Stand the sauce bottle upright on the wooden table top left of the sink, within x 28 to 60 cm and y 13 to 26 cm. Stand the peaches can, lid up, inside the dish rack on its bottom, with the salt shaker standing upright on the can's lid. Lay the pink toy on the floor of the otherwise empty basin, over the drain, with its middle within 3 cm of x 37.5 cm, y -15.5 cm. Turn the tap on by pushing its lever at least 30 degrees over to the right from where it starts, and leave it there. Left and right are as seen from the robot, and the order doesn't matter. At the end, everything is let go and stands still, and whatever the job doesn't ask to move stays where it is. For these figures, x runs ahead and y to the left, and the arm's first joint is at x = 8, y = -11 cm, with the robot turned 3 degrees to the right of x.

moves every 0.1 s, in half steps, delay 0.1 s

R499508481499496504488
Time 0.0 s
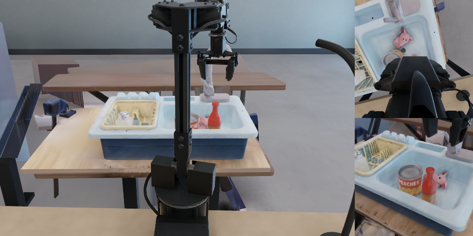C523 R523553436504600505404502529049

R499514463499492504488
R498522460497490505493
R500516467499488504500
R500516475500490502500
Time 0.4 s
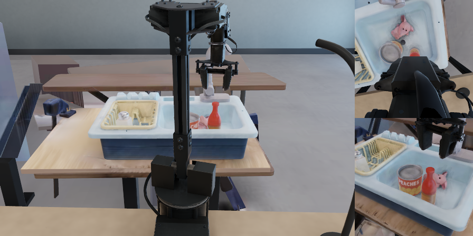C523 R522558430500600500403500523037

R501508486
R501508494501496502500
R502510500
R504512501500498500500
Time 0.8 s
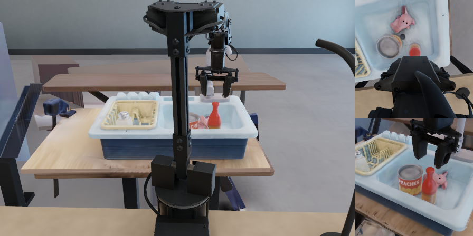C523 R521561427498600498402499520037

R504512501
R503510503500498500500
R503498503
R503490505503496497500
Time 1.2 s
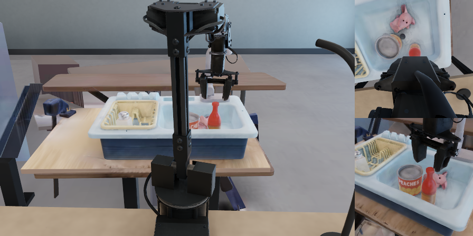C523 R521563426498600498402499520037

R503490505
R503494503
R503496503
R501496502
R501496502
R501496502
R501496502
R503496503
R503496503
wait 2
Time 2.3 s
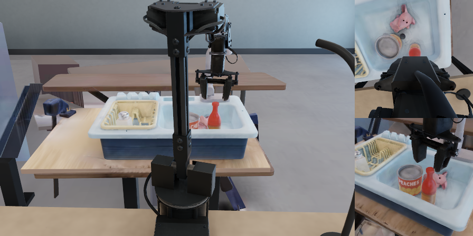C523 R521563426498600498402499520037

hold
hold
hold
hold
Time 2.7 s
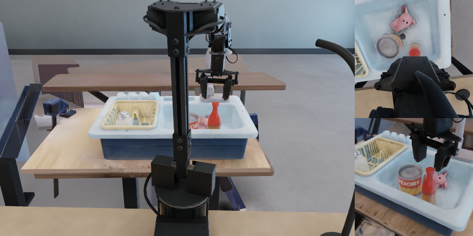C523 R521562427498600498402499519037

hold
R503524497
R506550493498500500500
R504552493
R501544494
R500520498500502500469
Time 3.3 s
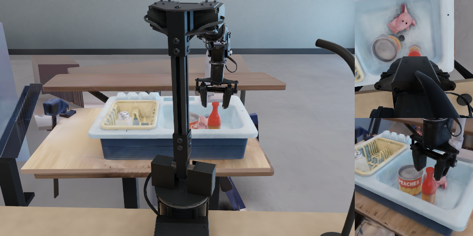C523 R521569427499600500402499518037

R500500502500502500469
R500498502500502500478
R500500500500502500487
R499502498498500500487
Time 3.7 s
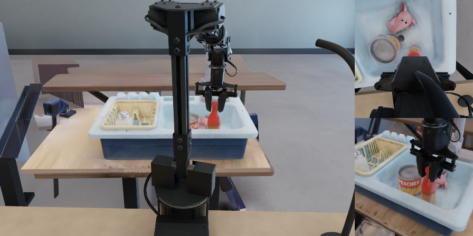C523 R521570427499600499402499518015

R499502498498500500487
hold
R500480500502500500490
R500458498
R498446500
R499444498
R499456498
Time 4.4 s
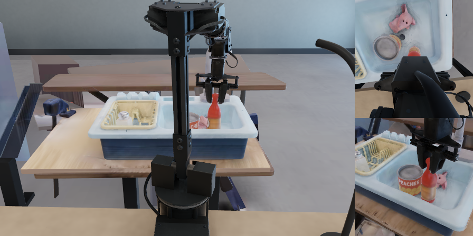C523 R521564427498600498402499518015

R498472500
R500490500
R500502498
hold
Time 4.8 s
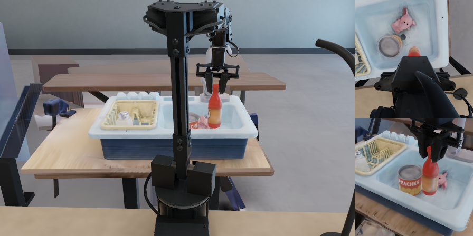C523 R521559427498600499402499518015

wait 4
R491478502500496498490
R481456501500492498490
R468450504502492500490
R457454508502490500490
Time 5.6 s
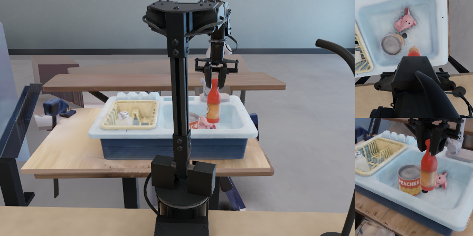C523 R520555427498600499401499516015

R441468512498490501490
R432482516496488501490
R424492516496486501490
R420496515498486501490
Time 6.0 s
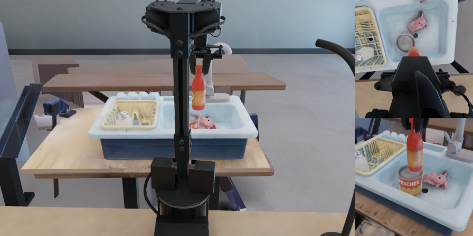C523 R510548429499600499401499511015

R418498515498486501490
R419502513496486501490
R419504513496484501490
R419506513498486501490
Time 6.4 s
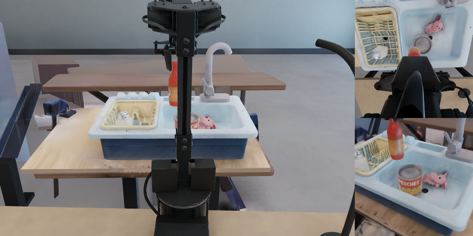C523 R496547432499600499400499503015

R419506511498488500490
R419506511496486499490
R417506512496486501490
R419508511496488501490
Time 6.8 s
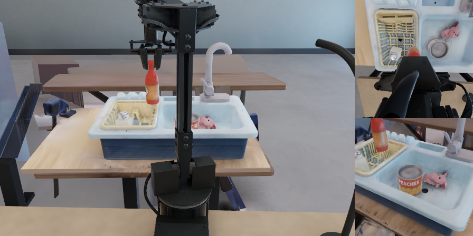C523 R481547435500600500400500497015

R418508508496486499490
R418508506496486499490
R418508508496486499490
R419508509496486499490
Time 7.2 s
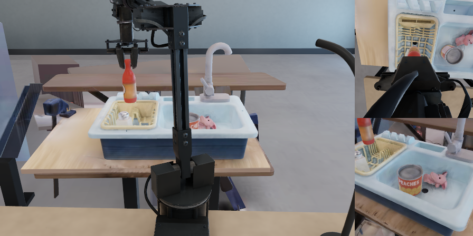C523 R467546438500600500401500489015

R419510509496488499490
R420512507494488499490
R420518507494488499490
R420524507496488499490
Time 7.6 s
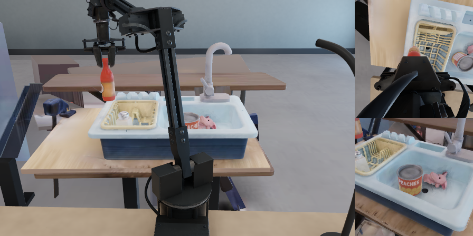C523 R453547440500600500402500483015

R424534508498488500490
R428540509500490502490
R436548507500488502490
R445556505498488501490
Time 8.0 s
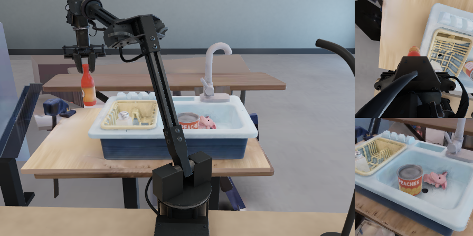C523 R440552443500600500403500476015

R459566500496488499490
R472576495493488496490
R482578491495488497490
R487582493497490497490
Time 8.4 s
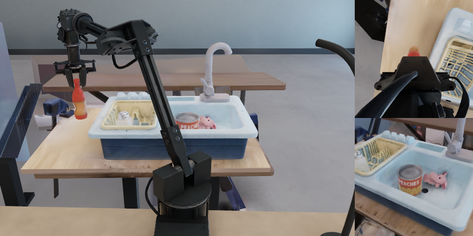C523 R434563444499600500404499470015

R492574492496492499490
R493566494496494499490
R493548494
R496536493
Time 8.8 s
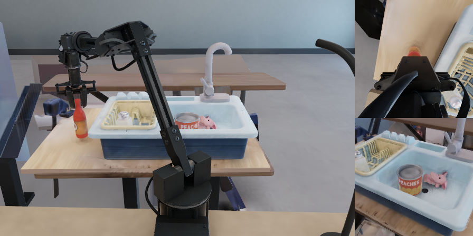C523 R433575444500600499406500467015

R499516498500498500515
R501498504502500500515
R500502502500500498512
hold
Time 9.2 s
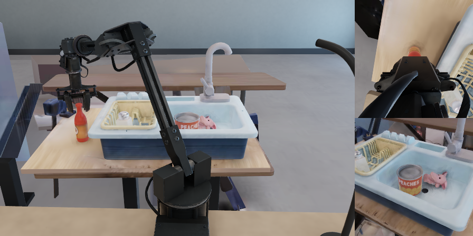C523 R433577444500600499406500467028

hold
R499504498
R499504498
R500476500500500500500
R500448500501500502500
R500450500
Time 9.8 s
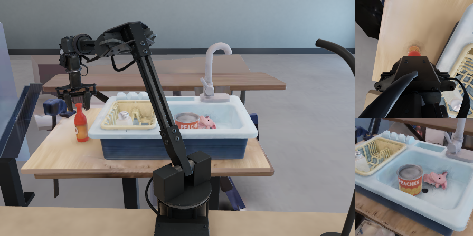C523 R433575444500600498406500466029

R500466500
R500486500
R500504500
R498504500
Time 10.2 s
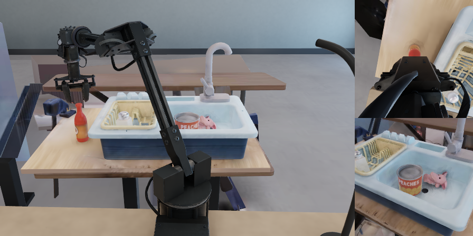C523 R433571444500600499406500466029

hold
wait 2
R528498495500500498514
R555494493502502499514
R568486484502504500507
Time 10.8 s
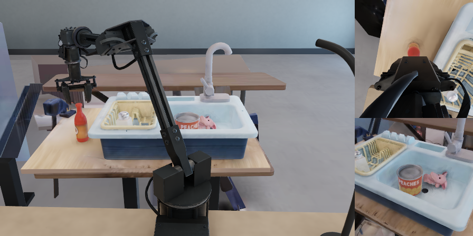C523 R435571442501600498406500465039

R573480479
R572480475
R569480472
R571482472
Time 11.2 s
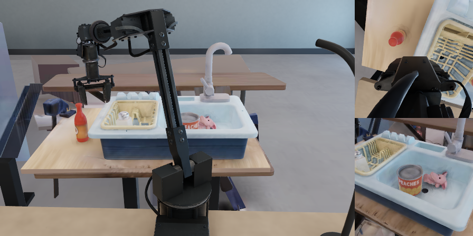C523 R448569437501600497406500466042

R566484475
R543488486
R536492488
R534498488
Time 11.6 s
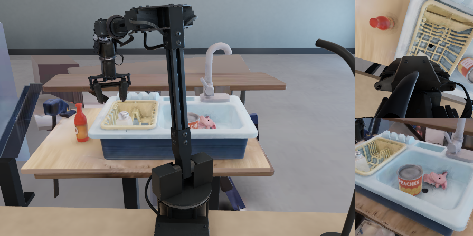C523 R459567432500600498406500467042

R536498488
R531498491
R522500493
R517504498
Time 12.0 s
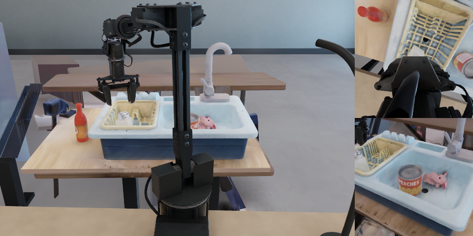C523 R464567429500600498406499467042

R513510499
R511512499
R510510500
R502502500
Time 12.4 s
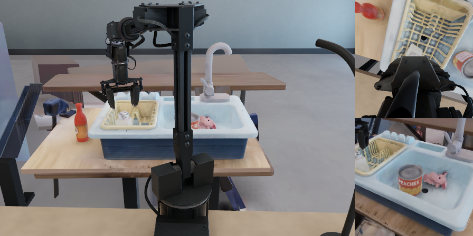C523 R466568428500600498406499467042

R496498501
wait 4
R495522495498498500500
R488546491
R490548491496498499500
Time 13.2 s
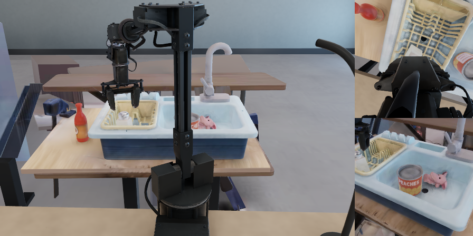C523 R466570428499600499406499467042

R494536492
R498518500498498500464
R501500504500500500464
R500498502500500500473
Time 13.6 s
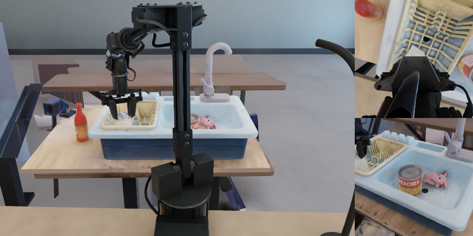C523 R465575428500600499406499466027

R500500500498500500477
R500502498498500500477
R500502498498500500477
hold
R500472500500500500490
R500444502502500500490
R500444502
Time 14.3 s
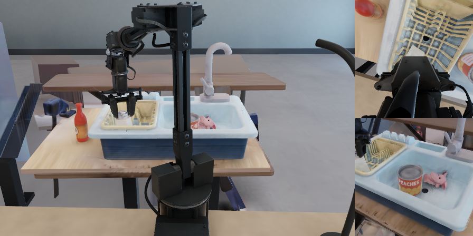C523 R465573428500600498406499466025

R502456500
R502480500
R500500500
R499504498
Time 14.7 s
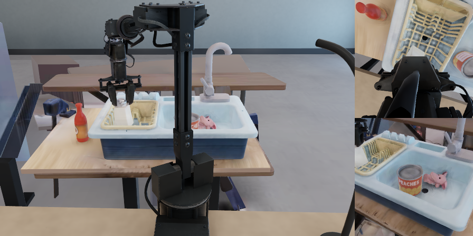C523 R465567428500600499406499466025

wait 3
R510480500498502500490
R520460503500504502490
R533456502
R547458503501502504490
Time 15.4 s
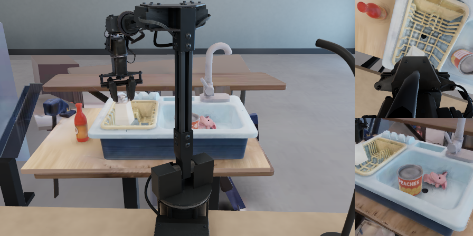C523 R467563428500600498406499466025

R563474497495504503490
R574488494494504500490
R576492494494504500490
R575490498498506501490
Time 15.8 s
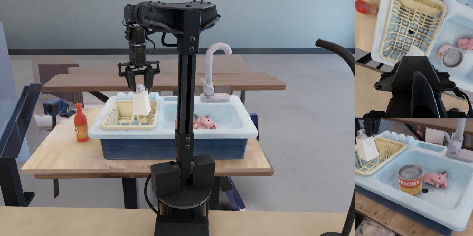C523 R478558428500600497406499465025

R575492498497506503490
R575492498497506503490
R574488502501506502490
R573482506503504503490
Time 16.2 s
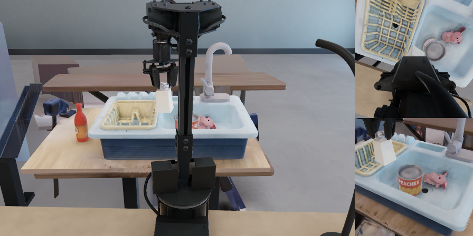C523 R492556429499600497406498465025

R575490506
R579504505496506501490
R579508507498506500490
R578510509502506499490
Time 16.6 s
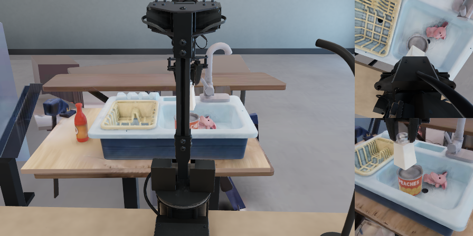C523 R506555429498600498406497465025

R572528501498506501490
R565542494493506502490
R558554492494504500490
R549560494494504500490
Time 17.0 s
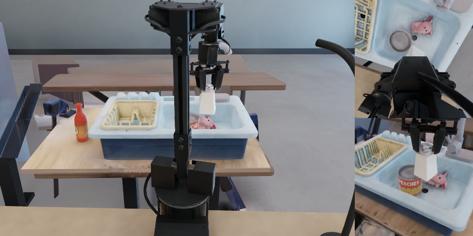C523 R519559430497600498406497466025

R536564495
R526568496
R514560495
R507550496498500501490
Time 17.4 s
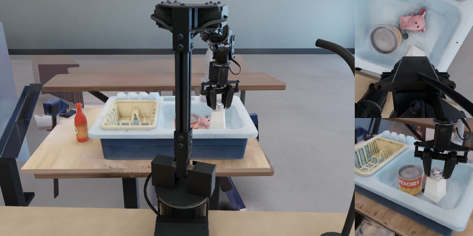C523 R524571430497600496406496467025

R505536495
R503528497
R502512500500500502514
R497498503500500502512
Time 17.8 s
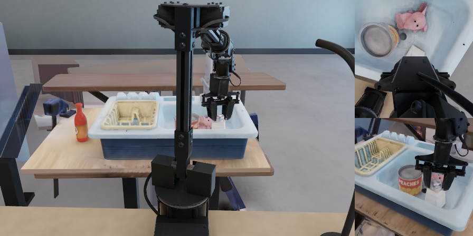C523 R525577429497600496406496467025

R498498501500500502509
hold
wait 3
R502476500500500500500
R503450503
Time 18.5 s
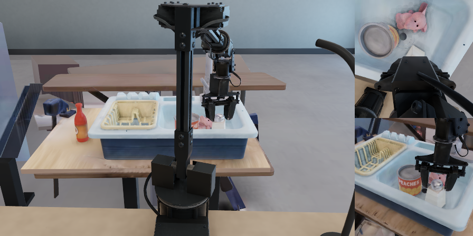C523 R525577429497600495406496467035

R503450503
R503464503
R502484500
R500498500
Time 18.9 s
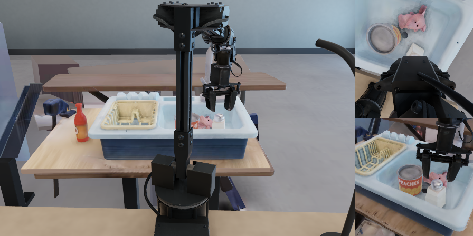C523 R525571430496600494406495466035

hold
hold
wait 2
R473498501502502500487
R445500505504504499487
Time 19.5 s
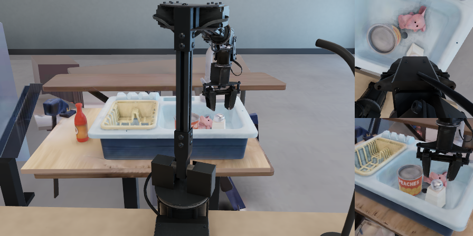C523 R525571430497600494406495467033

R426500506504508499493
R418500508504506499500
R419498509505506497500
R426498508505506497500
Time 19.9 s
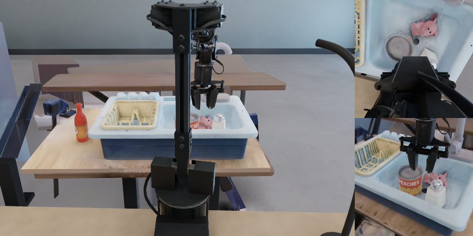C523 R513570431498600497403497475023

R451500504
R460508504500500498500
R460514502499504498500
R461516501499502498500
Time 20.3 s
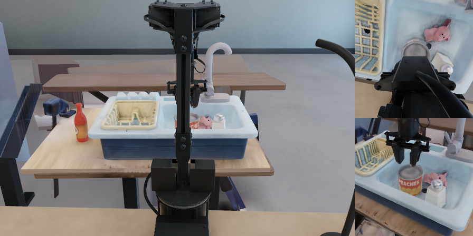C523 R503570432499600498402499480023

R467514502
R479510501499500498500
R485514500
R490520500
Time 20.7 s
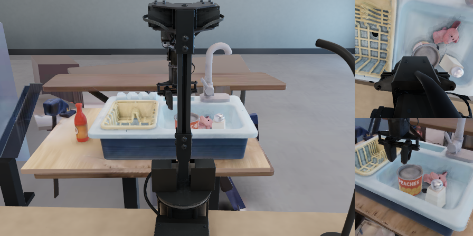C523 R498571432499600499402499482023

R492522500
R494516500
R498504501500502500500
R500496502
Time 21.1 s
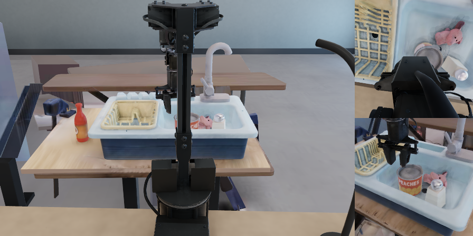C523 R497574432499600499402499482023

hold
hold
hold
hold
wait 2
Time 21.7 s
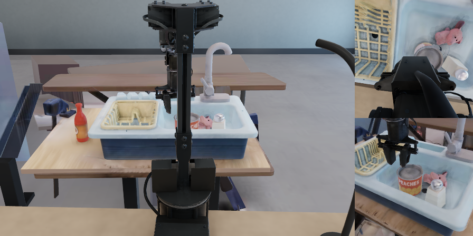C523 R497574432499600499402499482023

R500522500500502502500
R499546496
R499546496
R501536496
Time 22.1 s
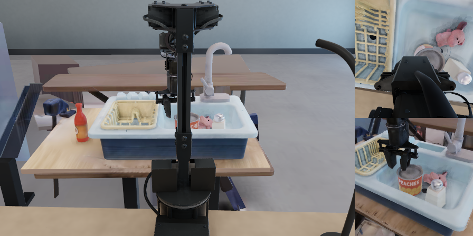C523 R497578433499600500402499482023

R500514502500500502483
R501500504500500500483
R501500502500500500488
R500502500498500500493
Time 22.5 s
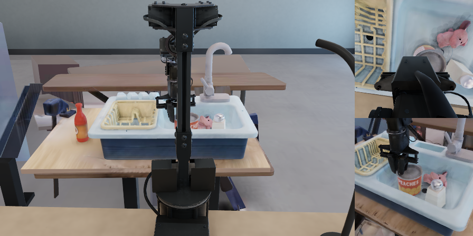C523 R497580433500600500402500483008

R500504500498500501494
R498504500498500501494
R500504500
R500476502500500500494
R500446502502500500494
R500444502
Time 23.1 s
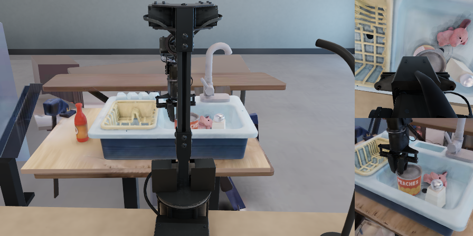C523 R497578432500600498402500483008

R498454501
R500480500
R500498500
hold
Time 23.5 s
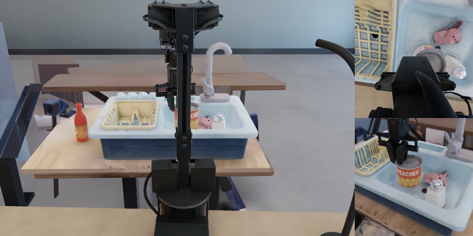C523 R497572433500600498402500483007

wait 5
R488476499
R478452499501498502494
R461444499
R447448497
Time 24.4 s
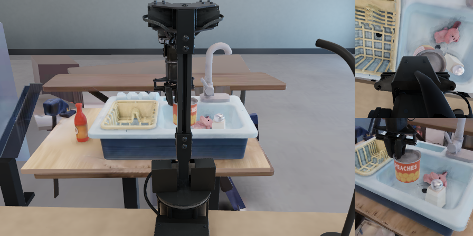C523 R496567433500600498401500483007

R431464497498498501494
R422478497494496500494
R419486494494494500494
R417488494
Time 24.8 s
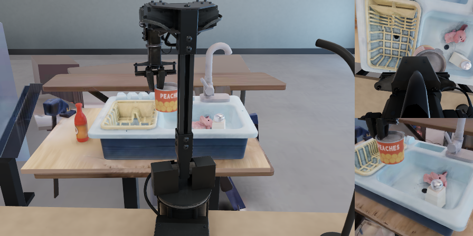C523 R484559432500600499401500484007

R418502498500496502494
R419512502503496503494
R435536496500496500494
R451558488494496499494
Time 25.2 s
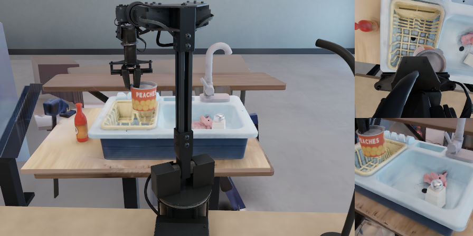C523 R470559432499600500401499484007

R466568487494496499494
R473576491
R483570494
R491562496
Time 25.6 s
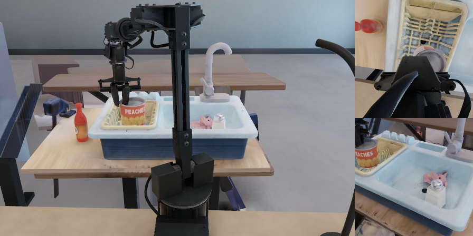C523 R464570431500600500402500482007

R495546497
R495534497
R498514501498502500514
R503500505500502500511
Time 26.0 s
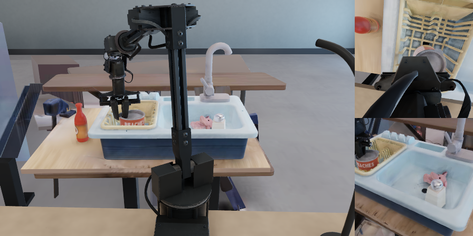C523 R463577431500600499402500482008

R503502503500502500507
R502504500
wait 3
R501480502
R499454504502500500500
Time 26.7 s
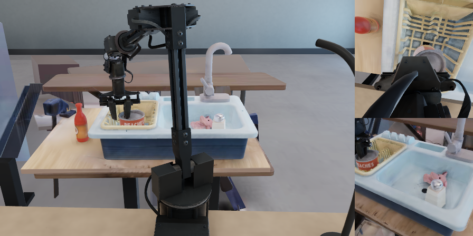C523 R463577431500600499402500482018

R500458502
R500470502
R500488498
R500502498
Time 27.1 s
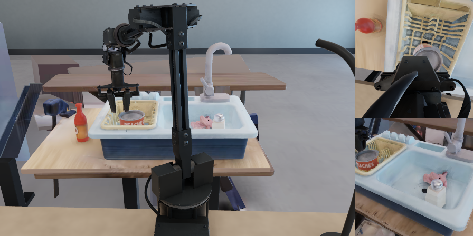C523 R463572431500600499402500482018

R500504498
hold
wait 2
R528500497496500499525
R555498493497500497525
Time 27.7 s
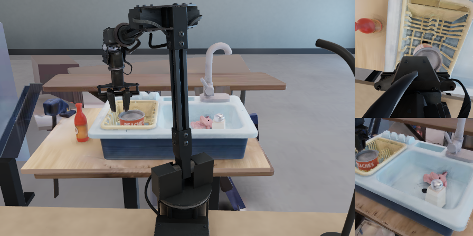C523 R463572431500600499402500481023

R573496496497500497514
R577492498498498500500
R579492497
R580494495499498498500
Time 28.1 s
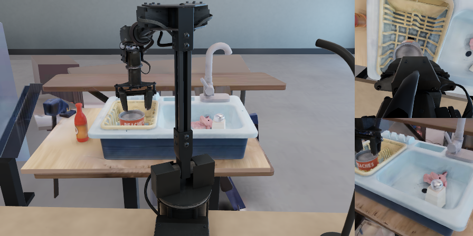C523 R475571431500600498402500479042

R580492495
R578492495498498500500
R580494493499498498500
R580494495499500498500
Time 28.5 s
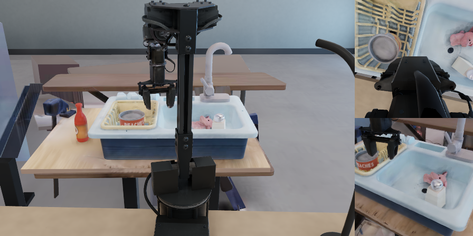C523 R489570430500600498403499475042

R579490497500498498500
R580486501502498499500
R582490502500500500500
R582498500496500499500
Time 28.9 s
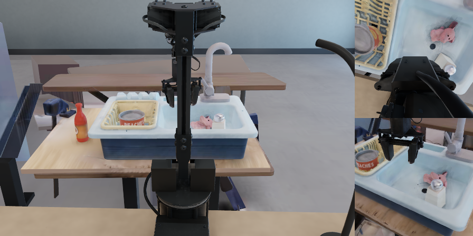C523 R503568430499600499404499471042

R581500498496500499500
R578502495496500499500
R551504494
R544506499499500498500
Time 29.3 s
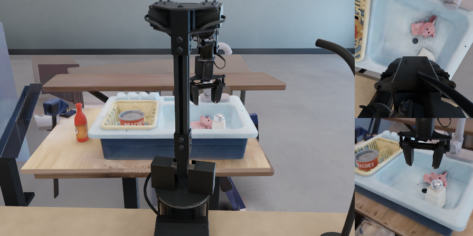C523 R517567430499600500405499469042

R545508503500496498500
R547508503502498499500
R533508500
R519514497
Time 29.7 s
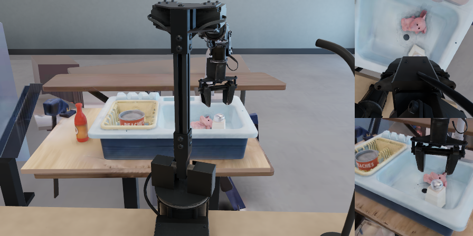C523 R523568430499600500406499467042

R511518497498500500500
R505520495
R504520493496498501500
R504520491494498500500
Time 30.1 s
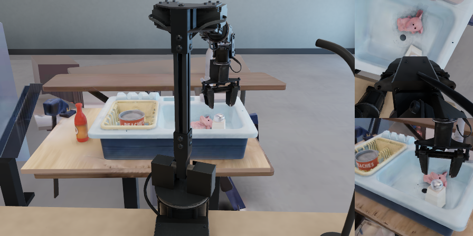C523 R525569430500600501406500467042

R503508497
R499498504500500500500
R500496502
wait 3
R500524498
R500546498497498503500
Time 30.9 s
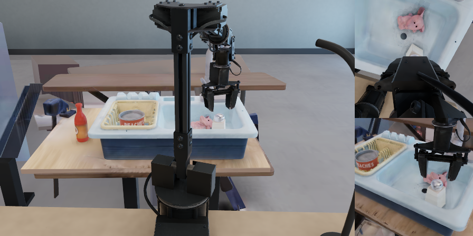C523 R525571430499600500406500467042

R500546498
R502540499
R504516501500500498463
R502500500500500498463
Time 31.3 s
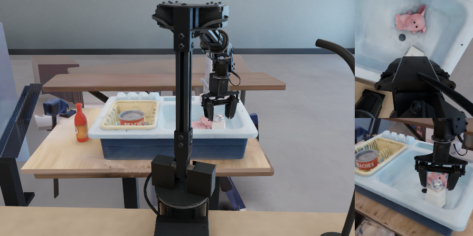C523 R525577430499600499406499467035

R501496502500500498473
R501498502500500500477
R500500500500500500477
R500500500500500500477
hold
R500470500
R501440502502500499490
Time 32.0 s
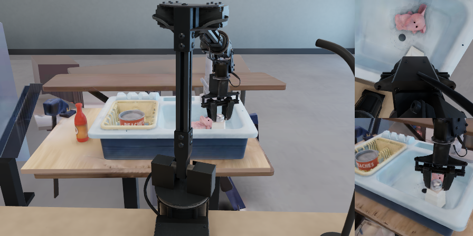C523 R525577430499600498406498467025

R501442504
R501454502
R500482498
R500500498
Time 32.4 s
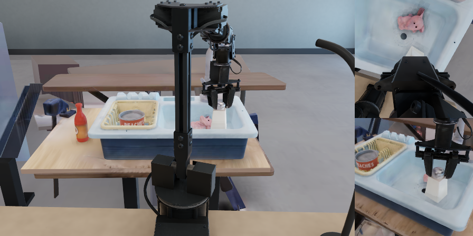C523 R525569430499600499406499467025

hold
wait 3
R477482502501496502490
R453464507503494503490
R435464504501492502490
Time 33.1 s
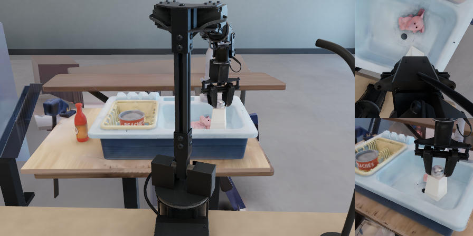C523 R523568430499600499406499466025

R425470504502490500490
R421476503500490502490
R419476502500488502490
R419480502501488502490
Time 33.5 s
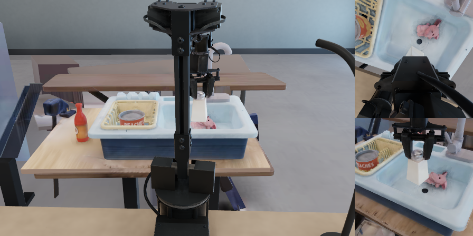C523 R511563431499600499407499462025

R418482500500490502490
R418488500496490501490
R417492502496488501490
R419492502496488501490
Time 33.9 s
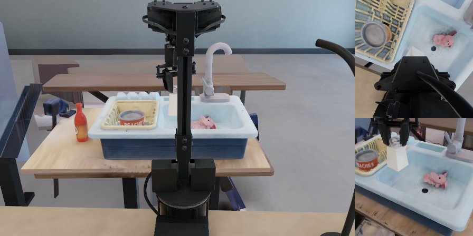C523 R496559431500600500409499458025

R418488500496488501490
R418490500496490501490
R422494497496490499490
R447498497498492500490
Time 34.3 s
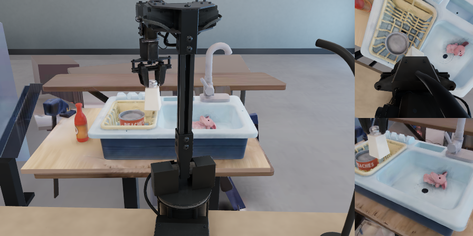C523 R482556432500600499411499454025

R455502497498492501490
R455502499
R457502500496496499490
R468502496496494499490
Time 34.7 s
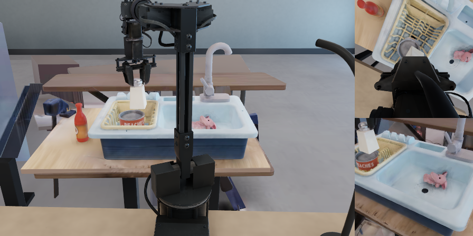C523 R473555432499600500413499451025

R481512495
R488520497
R490522498
R490520498
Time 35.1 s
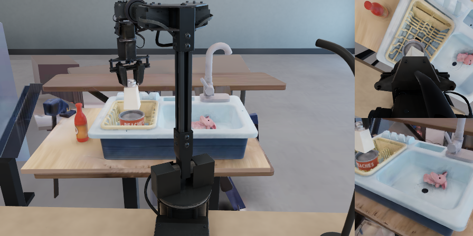C523 R471556432500600499414499450025

R493518496
R498506500
R503496505500500500490
hold
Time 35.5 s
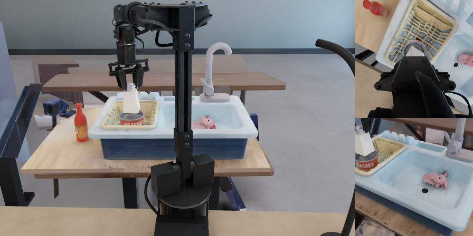C523 R470558432500600499414499449025

hold
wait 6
R505502505497502503490
R507506512492504508490
R508520510493504504490
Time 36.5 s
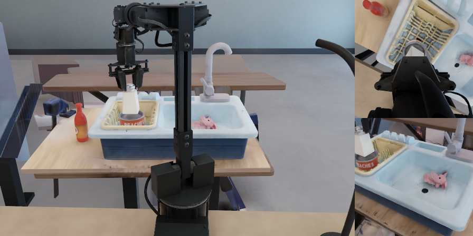C523 R470559432498600498414497450025

R510536502494504500490
R507532498
R504524499
R500506500500500500514
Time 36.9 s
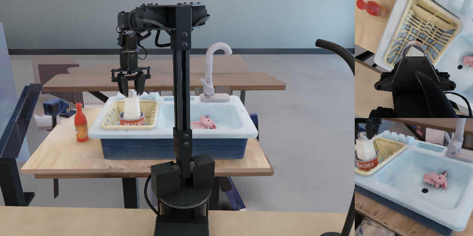C523 R471563433497600495413495451025

R500496500502498499512
R500500498500498498509
hold
hold
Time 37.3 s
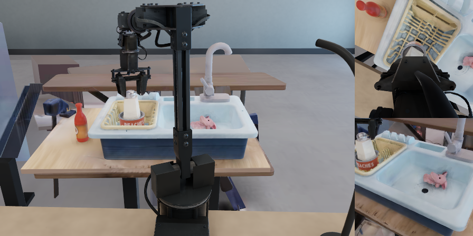C523 R471563433497600495413495451035

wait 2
R504472499502502500500
R508444502
R507446504
R505460503504502501500
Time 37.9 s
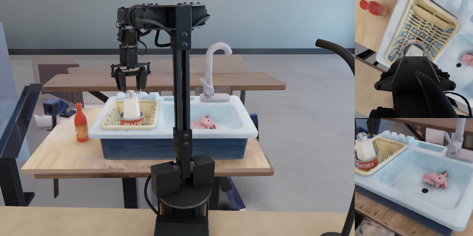C523 R471559433497600494413495451035

R504484501
R498500500500500500500
hold
hold
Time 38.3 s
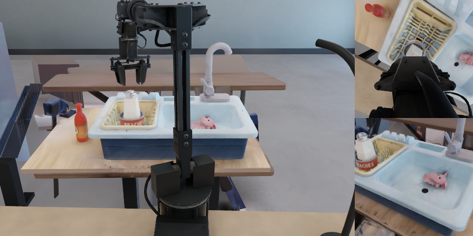C523 R471556433497600495413495451035

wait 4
R521500514508510500514
R541504527515518500514
R556504539520524501507
R564502543524530502500
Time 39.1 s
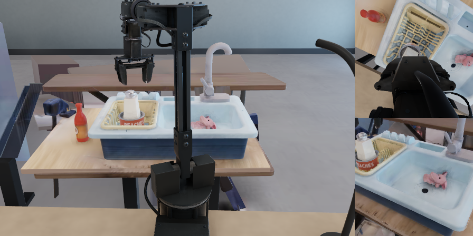C523 R474556437496600501411497455048

R564504543524530502500
R564506543524530504500
R564516543520530503500
R562524542518530502500
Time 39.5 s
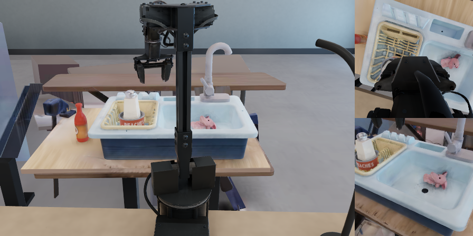C523 R485557446495598519404500473048

R562528542518530502500
R558526539518526502500
R542518523510518500500
R534518519508516500500
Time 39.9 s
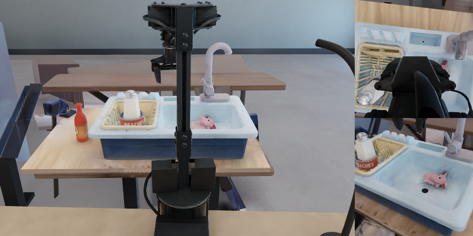C523 R494560454497594534401500490048

R533518523510516500500
R533518518508514500500
R528516513506512500500
R524502518506508501500
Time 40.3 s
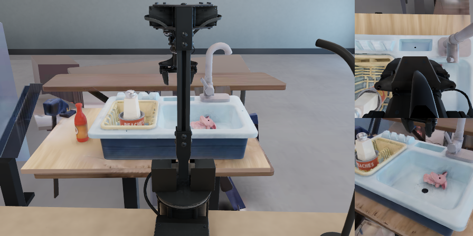C523 R499562458499591540400500499048

R521492524507502504500
R512500511501500502500
R504502499
R501504496
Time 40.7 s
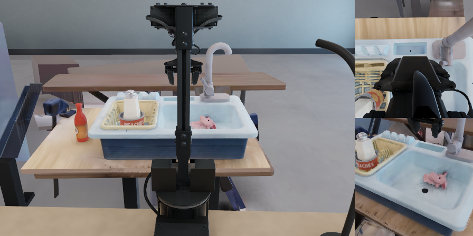C523 R502562460500591542400500501048

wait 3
R519502505
R536504505
R545504501500504502500
R546502499496504501500
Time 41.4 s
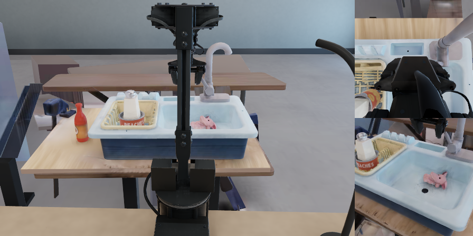C523 R506562460499591542400499500048

R540502498
R533502498
R511502488498500500500
R492504484
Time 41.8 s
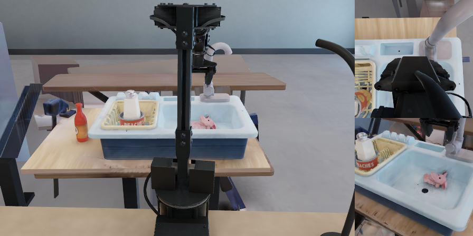C523 R512563460500591542400499501048

R485502484500498498500
R483500485
R484494490502496499500
R484496490
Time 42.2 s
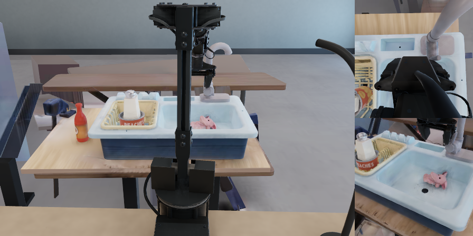C523 R511564457499591540400499500048

R486496488
R488496489
R493498494
R500498500500502500500
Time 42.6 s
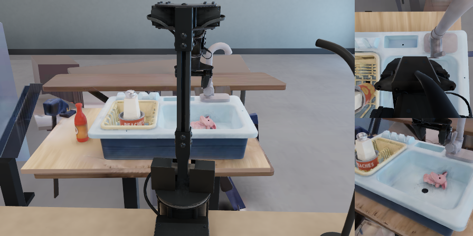C523 R509564455499591541400499499048

hold
hold
hold
hold
R515514481490506500500
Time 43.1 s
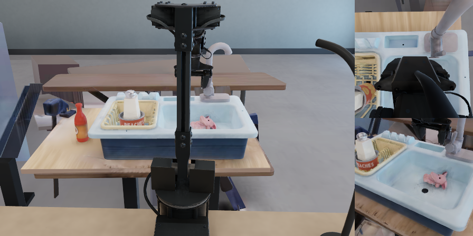C523 R509564455499591541400498500048

R531530467481512501500
R535544459474516504500
R536546462476518504500
R525536473483514504500
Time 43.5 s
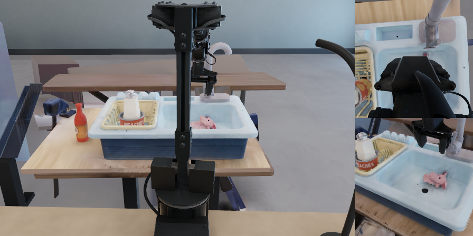C523 R512568450500595532400498507048

R522532477483512504500
R518532478483510504500
R517530480485510502500
R515528483487508501500
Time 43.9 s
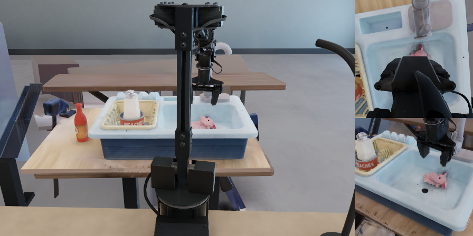C523 R515573446500597524401496514048

R510522492494506500500
R508520500
R508520502500504500500
R503508503502502500500
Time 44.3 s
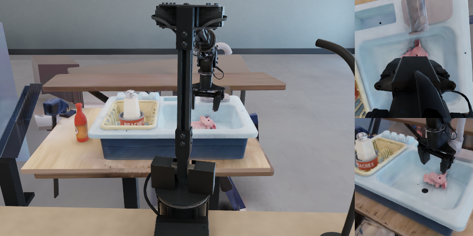C523 R516577445500598520401496517048

R497496503
R498496501
hold
hold
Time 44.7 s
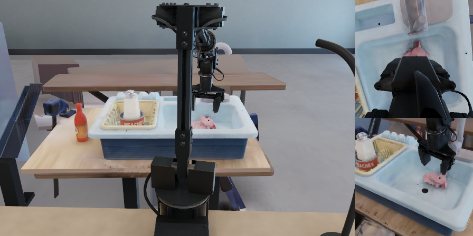C523 R516577445500598520402496518048

hold
R500522500500500502500
R502538500499502504500
R501544502
R498546501
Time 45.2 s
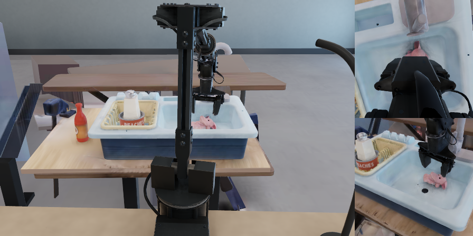C523 R517580446500598521402496518048

R498536501
R498528501
R498512501500498502460
R499498504500498500460
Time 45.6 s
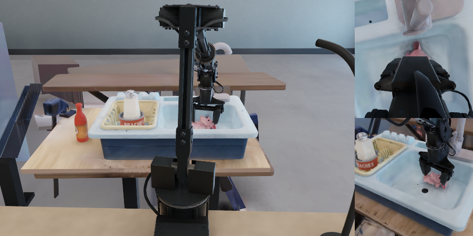C523 R517586446500598520402496518041

R497498503500500500467
R498500501502500500481
R498502500500498500482
R500500500500500500483
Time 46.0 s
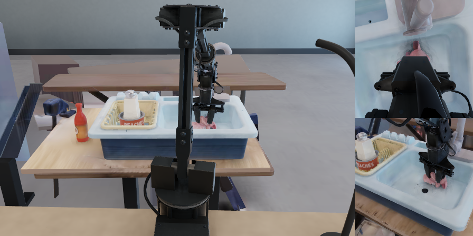C523 R517586446500598520402496518019

R500500500500500502483
R501480502502500500490
R501460504504500499490
R501462504
R501472504
R500490500500500500490
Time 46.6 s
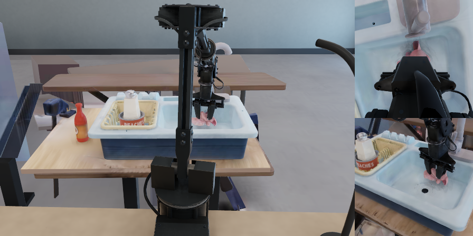C523 R517583447500598520402496518018

R497504497
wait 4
R499500481501500502490
R498502460501502502490
R495502447
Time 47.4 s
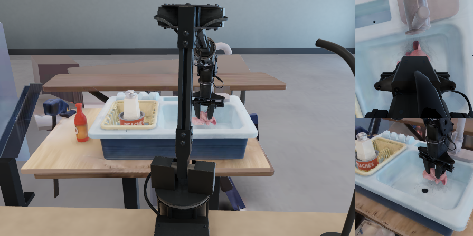C523 R516583444500598519402496518018

R492500449
R495506464
R501516480
R500526490500502502490
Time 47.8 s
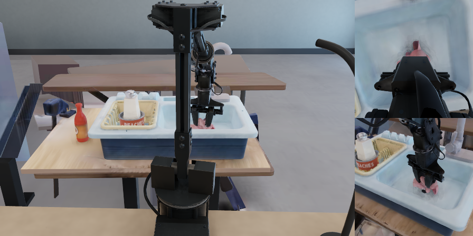C523 R515584436500598519402496518018

R501534494495502503490
R500518500498500501520
R500502502500498500520
R500498502502498500515
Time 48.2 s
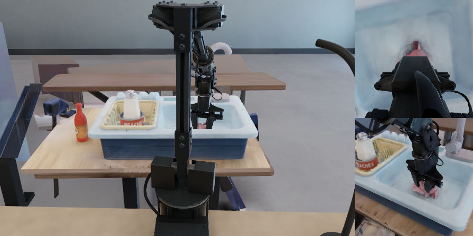C523 R515587435500598520402496518029

hold
hold
hold
hold
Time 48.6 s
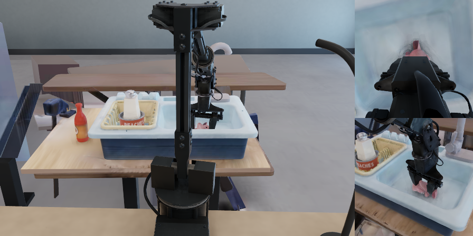C523 R515587435500598520402496518037

R504476499500500498500
R509450498503502497500
R509440488
R509430488
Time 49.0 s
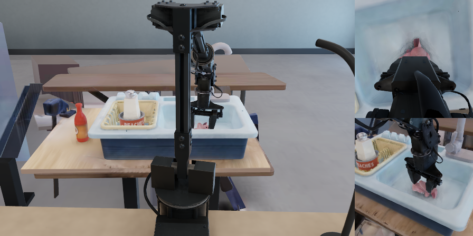C523 R514583434499598519402496517037

R511430488
R513434491500500498500
R512450495
R509466496
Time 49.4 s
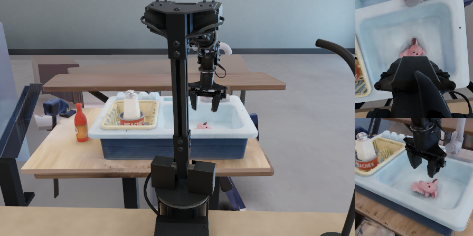C523 R516571433499598520402496518037

R503486497
R496500499500500502500
R497504497
hold
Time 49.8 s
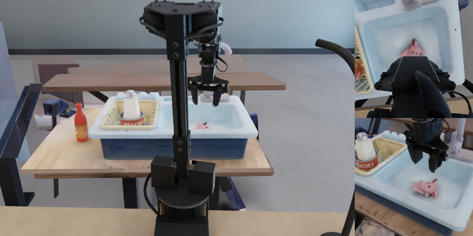C523 R516568433499598520402496518037

hold
hold
hold
hold
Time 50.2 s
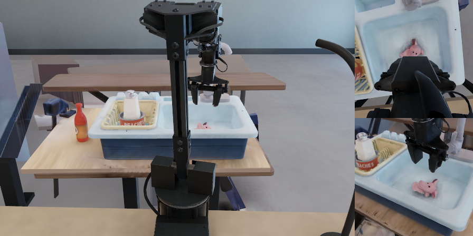C523 R516568433499598520402496518037

hold
hold
hold
hold
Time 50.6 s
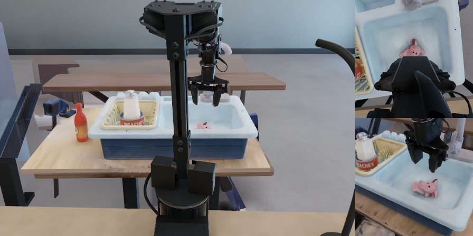C523 R516568433499598520402496518037

hold
hold
hold
hold
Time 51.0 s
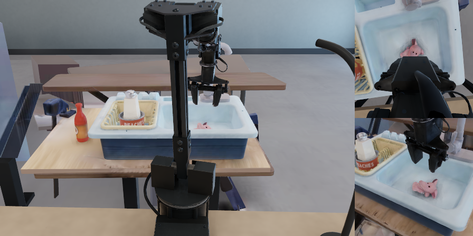C523 R516568433499598520402496518037

done
